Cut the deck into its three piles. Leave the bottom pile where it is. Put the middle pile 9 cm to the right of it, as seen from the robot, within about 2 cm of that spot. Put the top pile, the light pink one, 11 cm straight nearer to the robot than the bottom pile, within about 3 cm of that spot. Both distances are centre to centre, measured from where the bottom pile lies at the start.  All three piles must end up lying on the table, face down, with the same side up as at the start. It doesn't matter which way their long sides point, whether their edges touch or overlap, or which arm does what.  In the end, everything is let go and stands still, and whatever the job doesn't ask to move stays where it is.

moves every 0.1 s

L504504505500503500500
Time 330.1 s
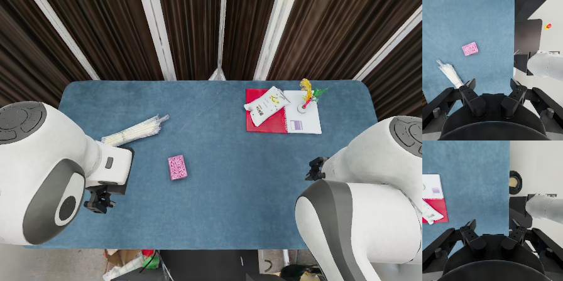C567 R563645271502600495495495400085e556557156 L440645278499600498492498400085e431557162

L509507510500506500500
L519520522500515500500
L529532532499523500500
L538549541498534500500
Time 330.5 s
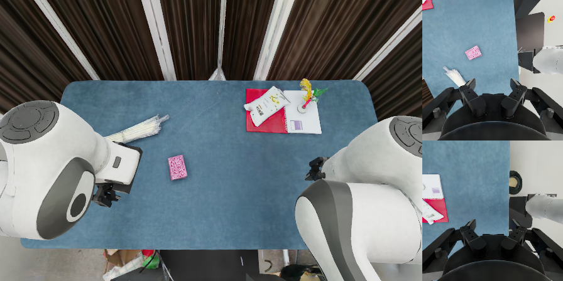C567 R563645271502600495495495400085e556557156 L444648283499600502477502403085e431555167

L542562546496542500500
L541571547496548501500
L539575547496551501500
L534578545496551501500
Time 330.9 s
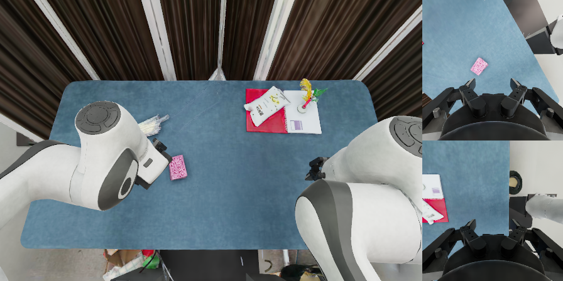C567 R563645271502600495495495400085e556557156 L457666295500600502434502425085e432550190

L530578542497551501500
L525575537497546501500
L522572533498541501500
L519565527498534501500
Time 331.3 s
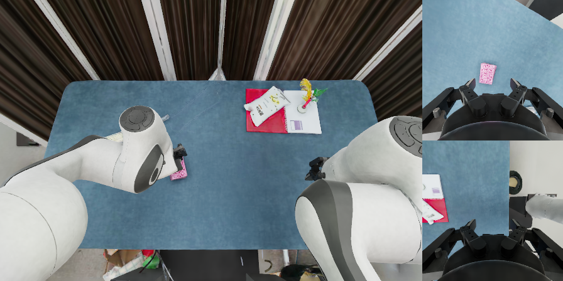C567 R563645271502600495495495400085e556557156 L464686304500600501407501464085e438551215

L516559523498528501500
L513549518499520500500
L511542514499514500500
L509532510499508500500
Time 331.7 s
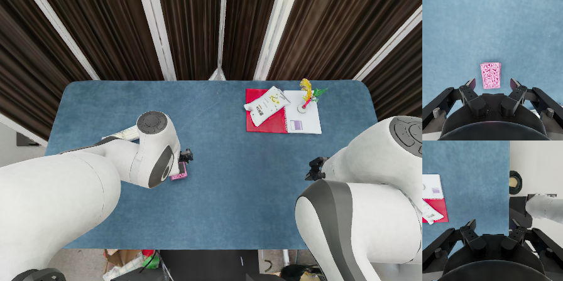C567 R563645271502600495495495400085e556557156 L467700309500600500401500483085e443556229

L508524507499505500500
L507516506499503500500
L506510504
L505508503
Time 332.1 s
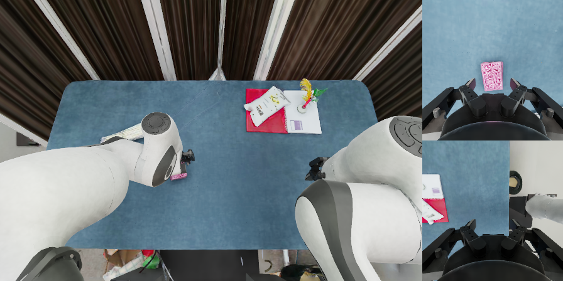C567 R563645271502600495495495400085e556557156 L467703310500600500401500485085e444558233

L504507502
L504507502
L504507501
L503507501
L503506501
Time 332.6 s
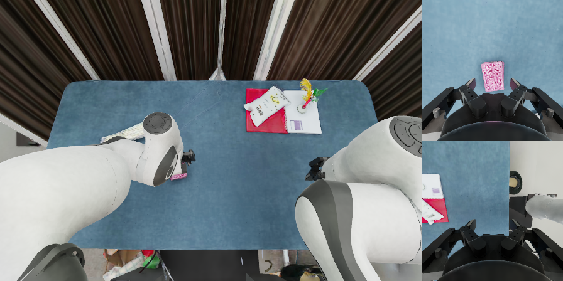C567 R563645271502600495495495400085e556557156 L468704310500600500401500486085e445559234

L502504502
L501502501
hold
hold
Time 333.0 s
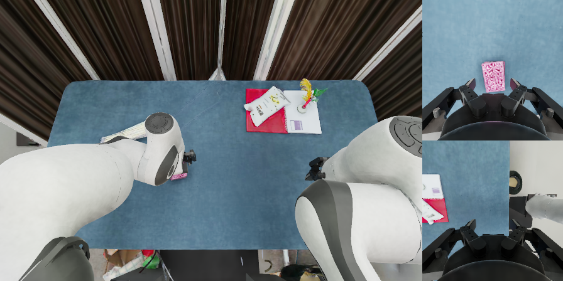C567 R563645271502600495495495400085e556557156 L469706311500600499401500487085e445560235

L499498499
L499498499
L499498499
L499498499
L499498499
L499498499
L499498499
L499502498500497500500
L498506498500494500500
L498509497500491500500
L497513496500489500500
L497515496500489500500
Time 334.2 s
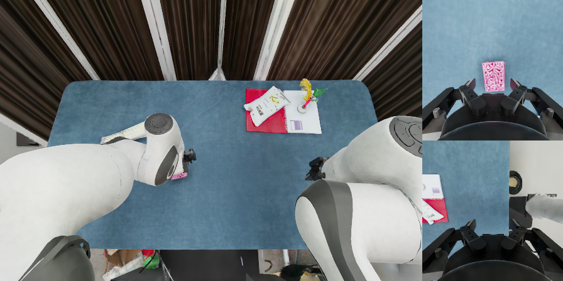C567 R563645271502600495495495400085e556557156 L468706311500600500402500481085e445560236

L497516495500491500500
L498515496500493500500
L499513496500495500500
L499511496500496500500
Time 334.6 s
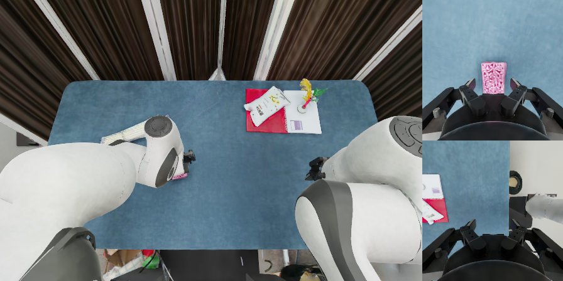C567 R563645271502600495495495400085e556557156 L468709311500600500403500477085e446561237

L499509496500496501500
L499508496500497501500
L499506497500497501500
L499506497
L499506497500497501500
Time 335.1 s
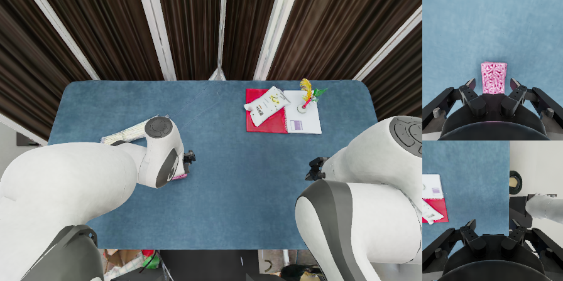C567 R563645271502600495495495400085e556557156 L468710310500600500403500477085e446561238

L499506497500497501500
L499505497
L500504498
L499502499
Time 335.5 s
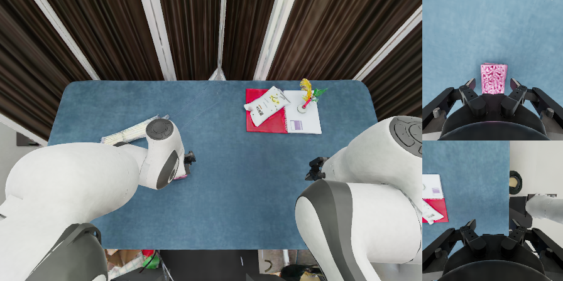C567 R563645271502600495495495400085e556557156 L468711310500600500403500474085e447562238

hold
hold
hold
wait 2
L500499500500501500460
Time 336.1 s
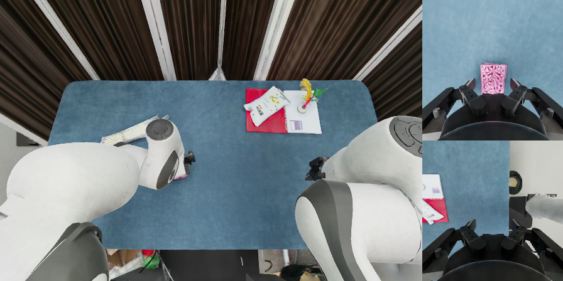C567 R563645271502600495495495400085e556557156 L468711310500600500403500474085e447562239

L500499500500501500460
L500499500500500500460
L500499500500500500460
L500499500500500500460
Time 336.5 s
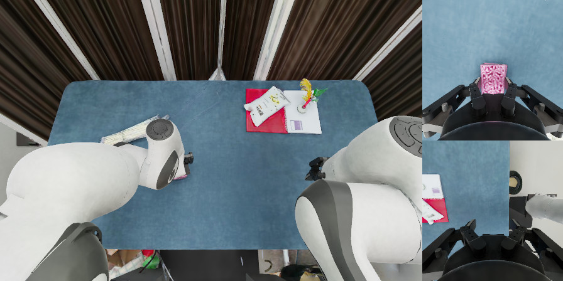C567 R563645271502600495495495400085e556557156 L468711310500600500403500474056e447562239

L500499500500500500460
L500499500500500500460
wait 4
L500494500
L500489500
L500482492
L500475483
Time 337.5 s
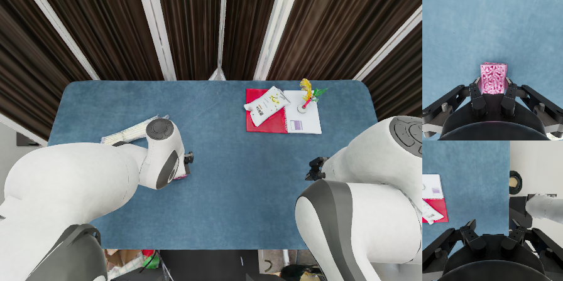C567 R563645271502600495495495400085e556557156 L468710310499600501403500474056e447561237

L499476463
L499479445
L500486436
L500491434
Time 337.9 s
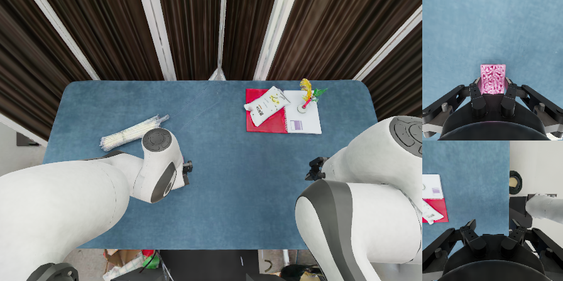C567 R563645271502600495495495400085e556557156 L468707298499600499403499474056e445557229

L500496444
L500499454
L500500468
L501500478
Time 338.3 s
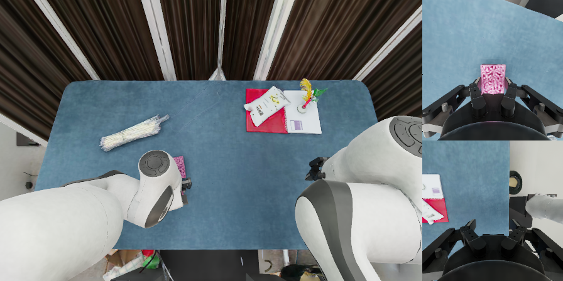C567 R563645271502600495495495400085e556557156 L467708285499600499403499474056e443554223

L502499487
L502497493
L503495496
L503495497
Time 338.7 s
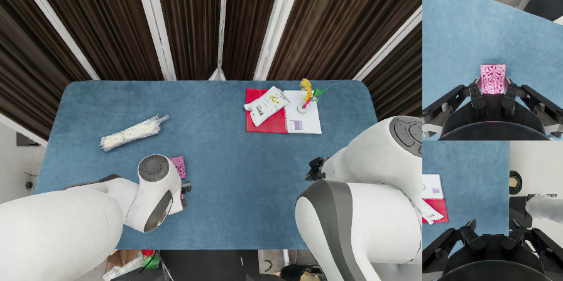C567 R563645271502600495495495400085e556557156 L467708283499600499403499474056e443554223

L503495497
L503495497
L502495497
L501496497
L500497498
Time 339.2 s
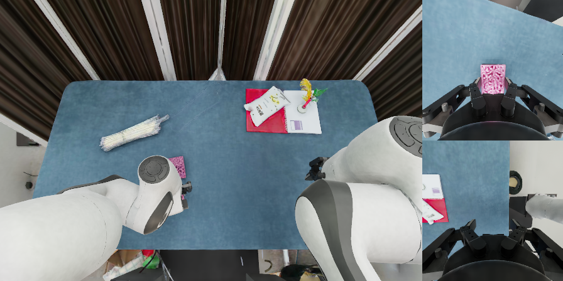C567 R563645271502600495495495400085e556557156 L468707283499600500403499474056e443553221

hold
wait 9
L501507501
L501513502
L501517503
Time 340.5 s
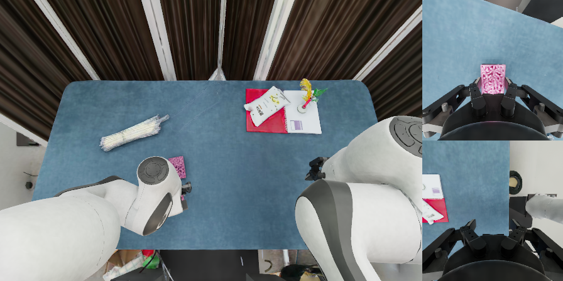C567 R563645271502600495495495400085e556557156 L467707282500600500403500474056e443553221

L501522503
L502523504
L502522505
L502518505
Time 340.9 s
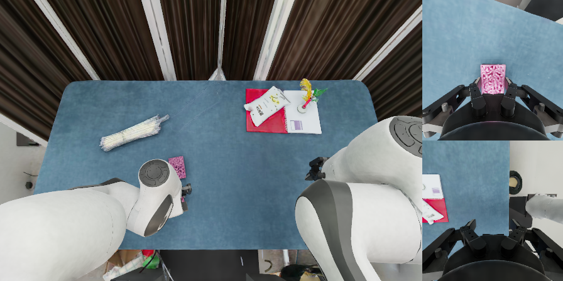C567 R563645271502600495495495400085e556557156 L467711281500600500403500474056e444554224

L502515507
L503511508
L503509508
L503508509500500500517
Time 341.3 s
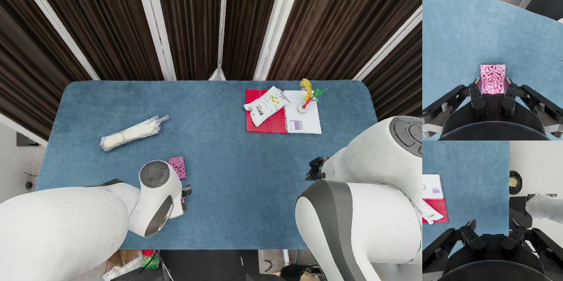C567 R563645271502600495495495400085e556557156 L467712281500600500403499474056e445555226

L503508508500500500517
L503508508500500500517
L502508507500500500512
L501507505
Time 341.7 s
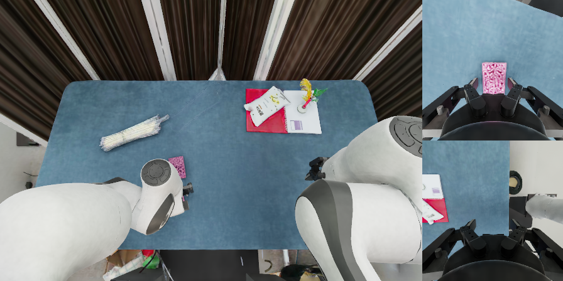C567 R563645271502600495495495400085e556557156 L468713283500600500403500474073e446556228

L500504502
hold
hold
L499497500
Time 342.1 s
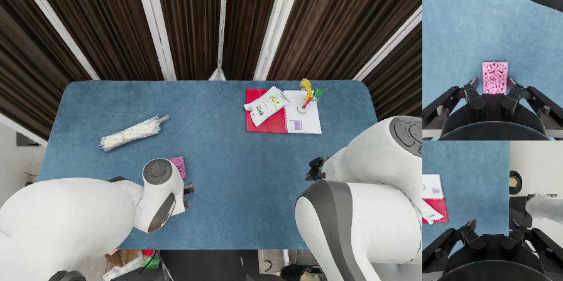C567 R563645271502600495495495400085e556557156 L468715283499600499403499474073e446557230

L499497500
L499497500
L499497500
L499497500
L499497499
L499497499
L499497499
L499497499
L499497499
L499497499
L499498499
L498499498
L498500497
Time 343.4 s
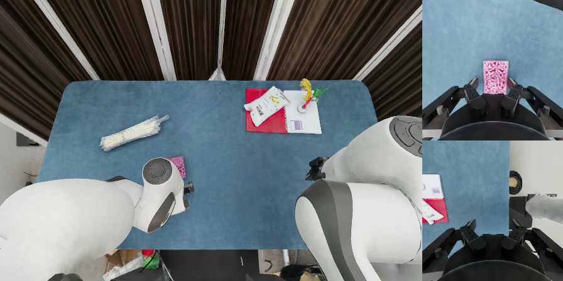C567 R563645271502600495495495400085e556557156 L468714284500600500403500474073e446557229

L498500497
L499500497
L499500497
hold
hold
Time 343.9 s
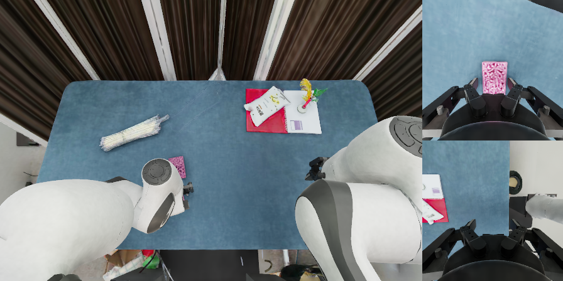C567 R563645271502600495495495400085e556557156 L468714283500600500403500474073e446557229

hold
hold
hold
L501493504500500500512
L501486509500500500512
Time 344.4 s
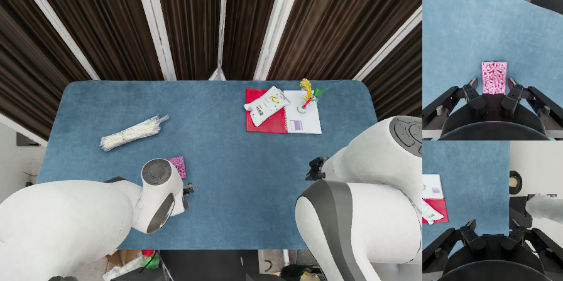C567 R563645271502600495495495400085e556557156 L468714283499600500403499474079e446556228

L501480528500500500512
L501477547
L501482561
L502490566
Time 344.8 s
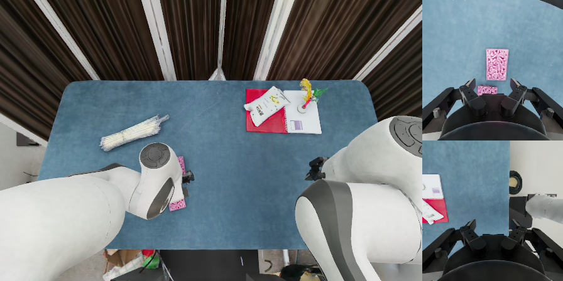C567 R563645271502600495495495400085e556557156 L467706293499600501404500472085e444555226

L502501559
L503512551
L504521538498502500500
L504526528498502500500
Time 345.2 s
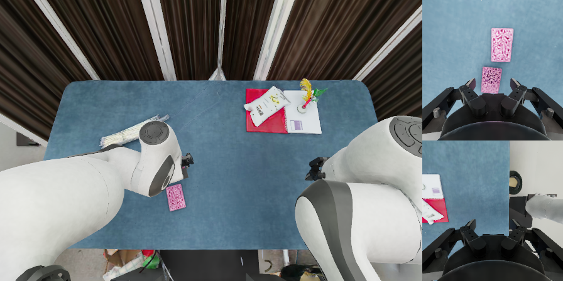C567 R563645271502600495495495400085e556557156 L467703306500600502404500472085e444557230

L504524519498502500500
L503520514498503500500
L503516512
L503513511
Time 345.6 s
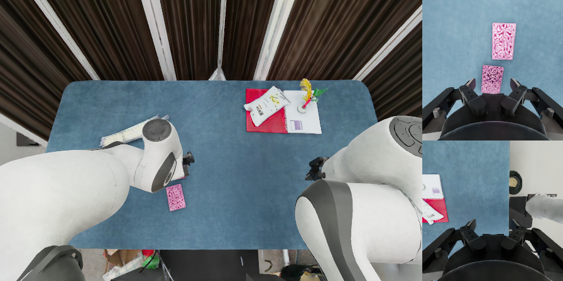C567 R563645271502600495495495400085e556557156 L467706307499600500404499473085e445558233

L503512511
L503513510
L502513509
L501511506
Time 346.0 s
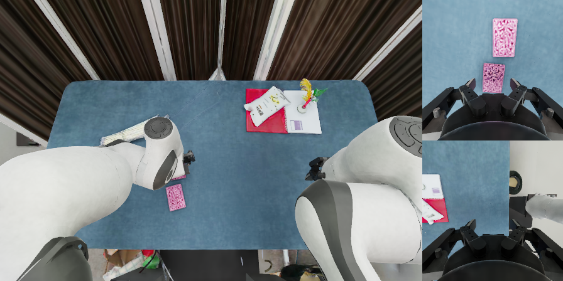C567 R563645271502600495495495400085e556557156 L468708309499600500403499475085e445560236

L501508503
L501503501
hold
L501497499
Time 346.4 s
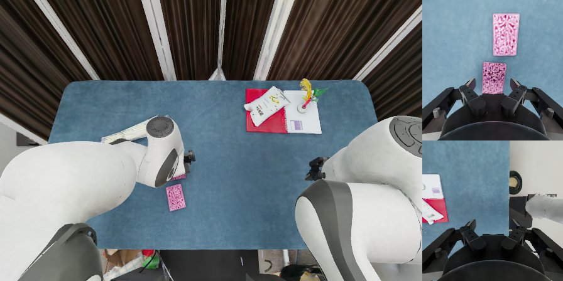C567 R563645271502600495495495400085e556557156 L468710310499600499403499475085e446561238

L501496499
L501496499
L501496498
L500497498
L500497497
L500497497
L500497497
L499500496500502499500
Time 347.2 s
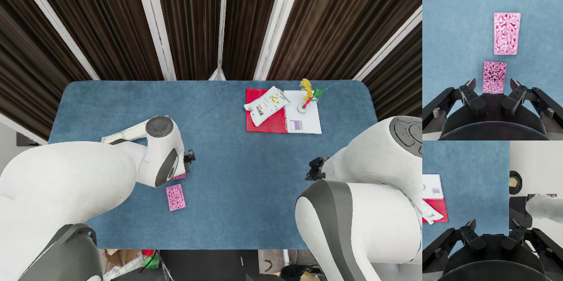C567 R563645271502600495495495400085e556557156 L468710311499600500403499475085e446561238

L499503496500504500500
L498506495500505500500
L498508495500505500500
L498509496500504500500
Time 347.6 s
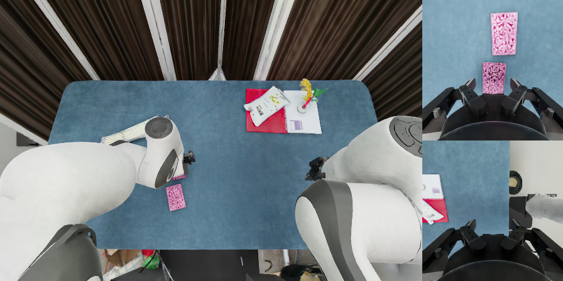C567 R563645271502600495495495400085e556557156 L468710310500600500402500479085e446561238

L498510497500503500500
L499510498
L499510499
L499509499
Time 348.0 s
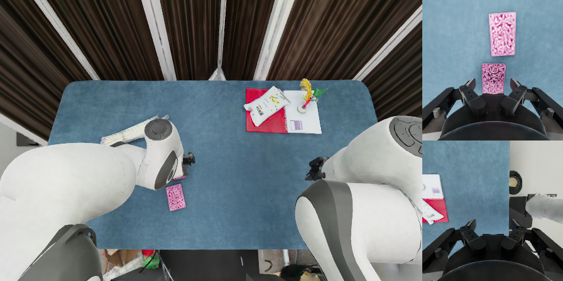C567 R563645271502600495495495400085e556557156 L467710309500600500402500481085e446561238

L499509499
L499509499
L499509500
L499508500
L500507501
L500505501
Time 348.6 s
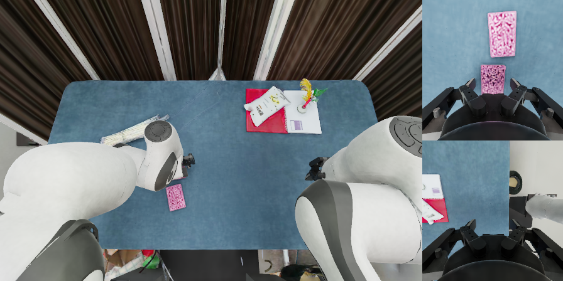C567 R563645271502600495495495400085e556557156 L467712309500600500402500481085e446562239

L500502502
L500500503
L500498503
L501498503
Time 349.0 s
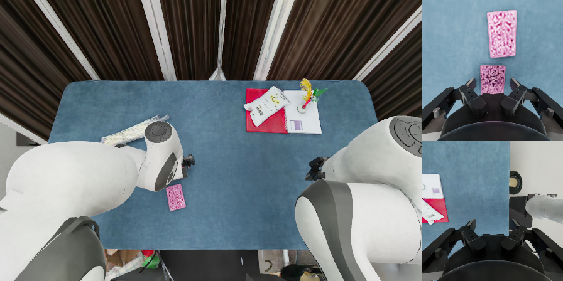C567 R563645271502600495495495400085e556557156 L467713309500600500402500481085e446562240

L501498503
L501499502
hold
hold
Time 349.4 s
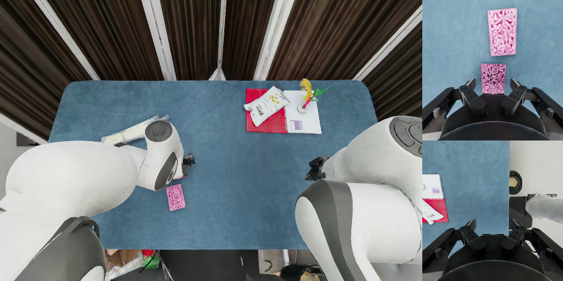C567 R563645271502600495495495400085e556557156 L467713310500600500402500482085e446562240

hold
hold
L500500499499499500460
L500500499499499500460
L500500499500499500460
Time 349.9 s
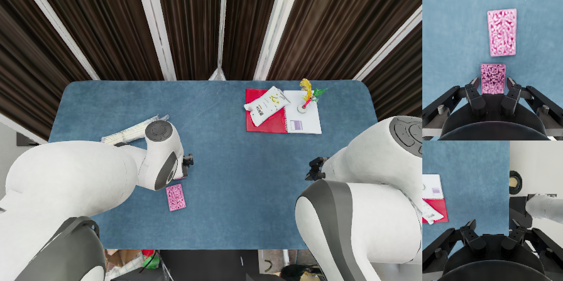C567 R563645271502600495495495400085e556557156 L467713309500600500402500482062e446562240

L500500500500499500460
L500500500500500500460
L500500499500500500460
L500500500500500500460
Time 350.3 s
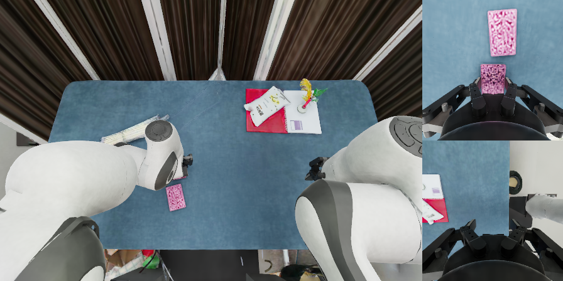C567 R563645271502600495495495400085e556557156 L467713309500600500402500481056e446562240

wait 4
L500495500
L500490500
L510482500
L520474500
L538475499
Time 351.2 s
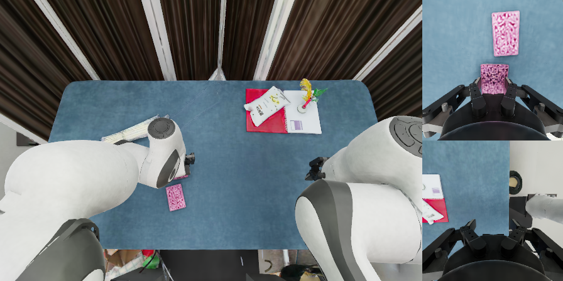C567 R563645271502600495495495400085e556557156 L470711310500600499402500481056e446562239

L551478498
L553487497
L549495496
L534501498
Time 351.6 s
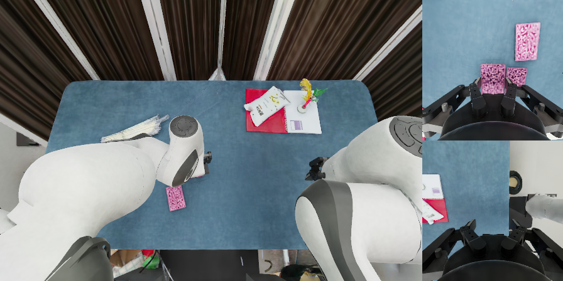C567 R563645271502600495495495400085e556557156 L484707310501600500402501481056e449562237

L522506500
L510507502
L504506502
L502503502
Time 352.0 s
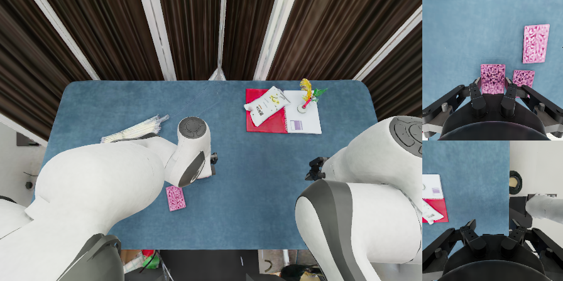C567 R563645271502600495495495400085e556557156 L489709309500600499402500481056e452563239

L502500502
L502499502
L501499502
L501499501
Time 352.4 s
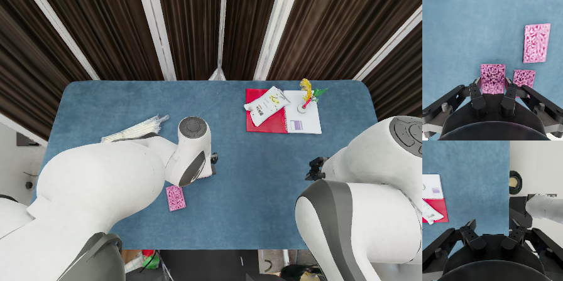C567 R563645271502600495495495400085e556557156 L490709309500600499402500481056e452563239

hold
hold
hold
hold
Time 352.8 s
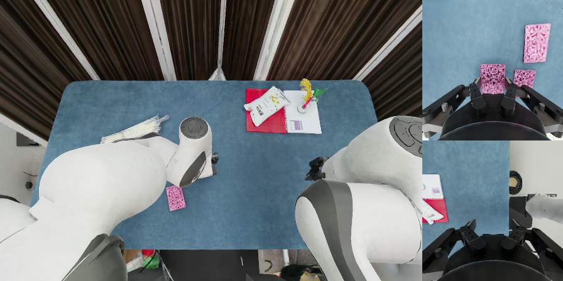C567 R563645271502600495495495400085e556557156 L490709309500600500402500481056e452563239

hold
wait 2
L500505502
L501510503
L501514503
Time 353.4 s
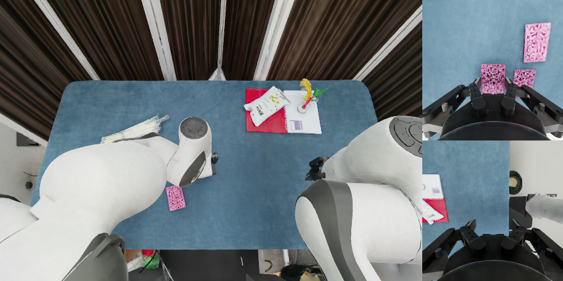C567 R563645271502600495495495400085e556557156 L490709310500600500402500481056e453564239

L501517503
L501515503
L501512503
L501508502
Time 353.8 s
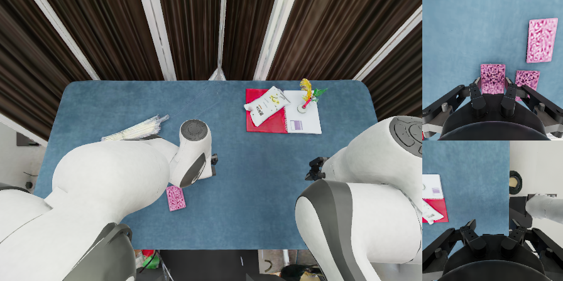C567 R563645271502600495495495400085e556557156 L489713310500600500402500481056e454565242

L501504502
L501502502500500500517
L501501502500500500517
L501501502500500500517
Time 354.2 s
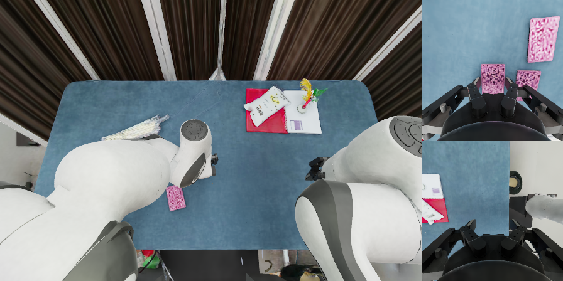C567 R563645271502600495495495400085e556557156 L490713310500600500402500481061e454566242

L501502501500500500512
L500502500
L500502500
hold
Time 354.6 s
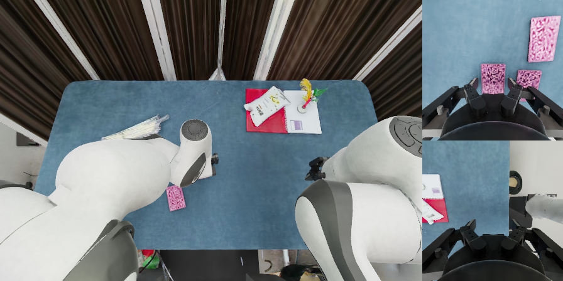C567 R563645271502600495495495400085e556557156 L490714310500600500402500481072e454566242

hold
hold
hold
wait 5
L499491499500500500513
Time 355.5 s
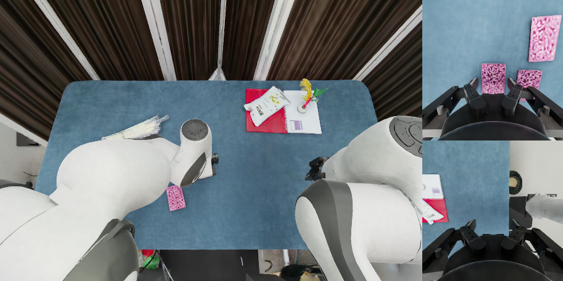C567 R563645271502600495495495400085e556557156 L490714310500600500402500481072e454566243

L499482498500500500513
L493459494500500500511
L486438489
L477426482
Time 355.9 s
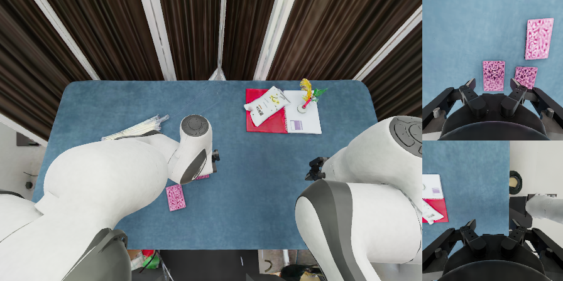C567 R563645271502600495495495400085e556557156 L490707312499600500402499481085e452563238

L470422475
L469437471
L473454470
L481474473
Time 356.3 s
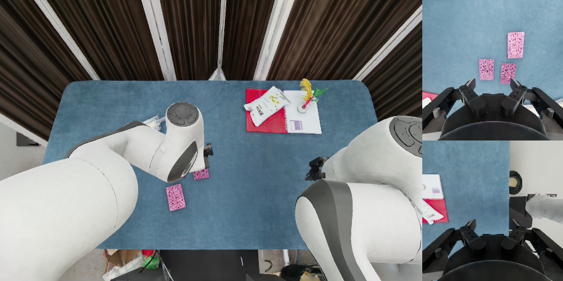C567 R563645271502600495495495400085e556557156 L483689309498600502402498480085e445555225

L489488478498501498500
L494496482497501498500
L496498485497501498500
L496497486497501498500
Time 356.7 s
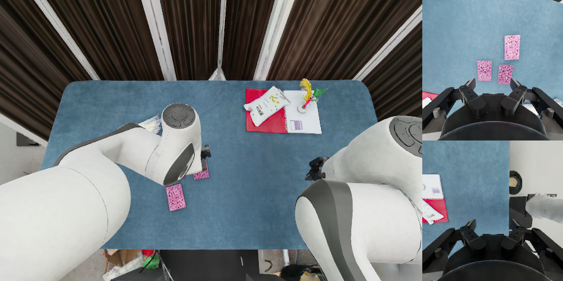C567 R563645271502600495495495400085e556557156 L482688307498600502402498480085e444554222

L497497487497501498500
L496496488
L497495491
L498495494
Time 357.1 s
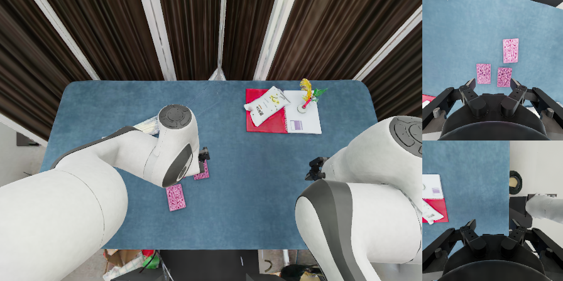C567 R563645271502600495495495400085e556557156 L481688305499600499402499481085e443553221

L499496497
L500498499
hold
L501502501
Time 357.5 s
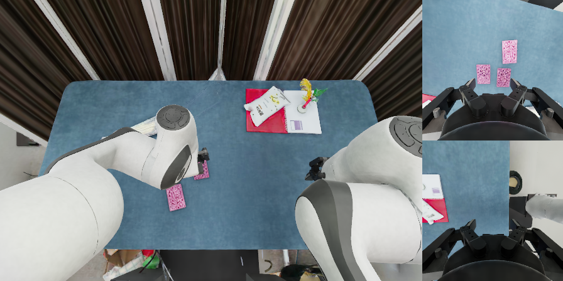C567 R563645271502600495495495400085e556557156 L480686304500600500402499481085e443553219

L501502501
L501502502
L501502502
L501502502
L501502502
L501502502
L501502502
L501502502
L501502502
L501502502
L501502502
L501502502
L501501502
L501501502
L501500503
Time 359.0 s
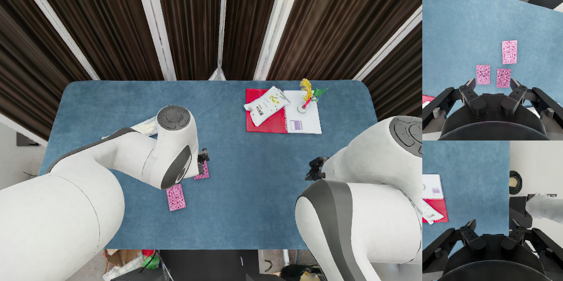C567 R563645271502600495495495400085e556557156 L480687304499600499402499481085e443553219

L501499503
L501499502
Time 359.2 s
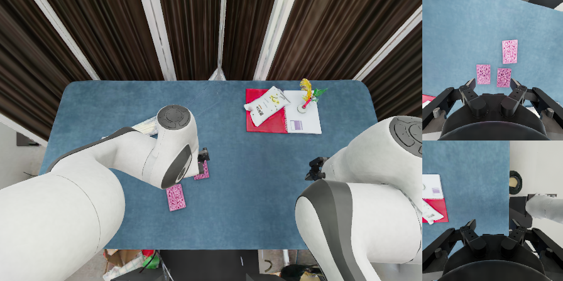C567 R563645271502600495495495400085e556557156 L481687304499600499402499481085e443553219

done
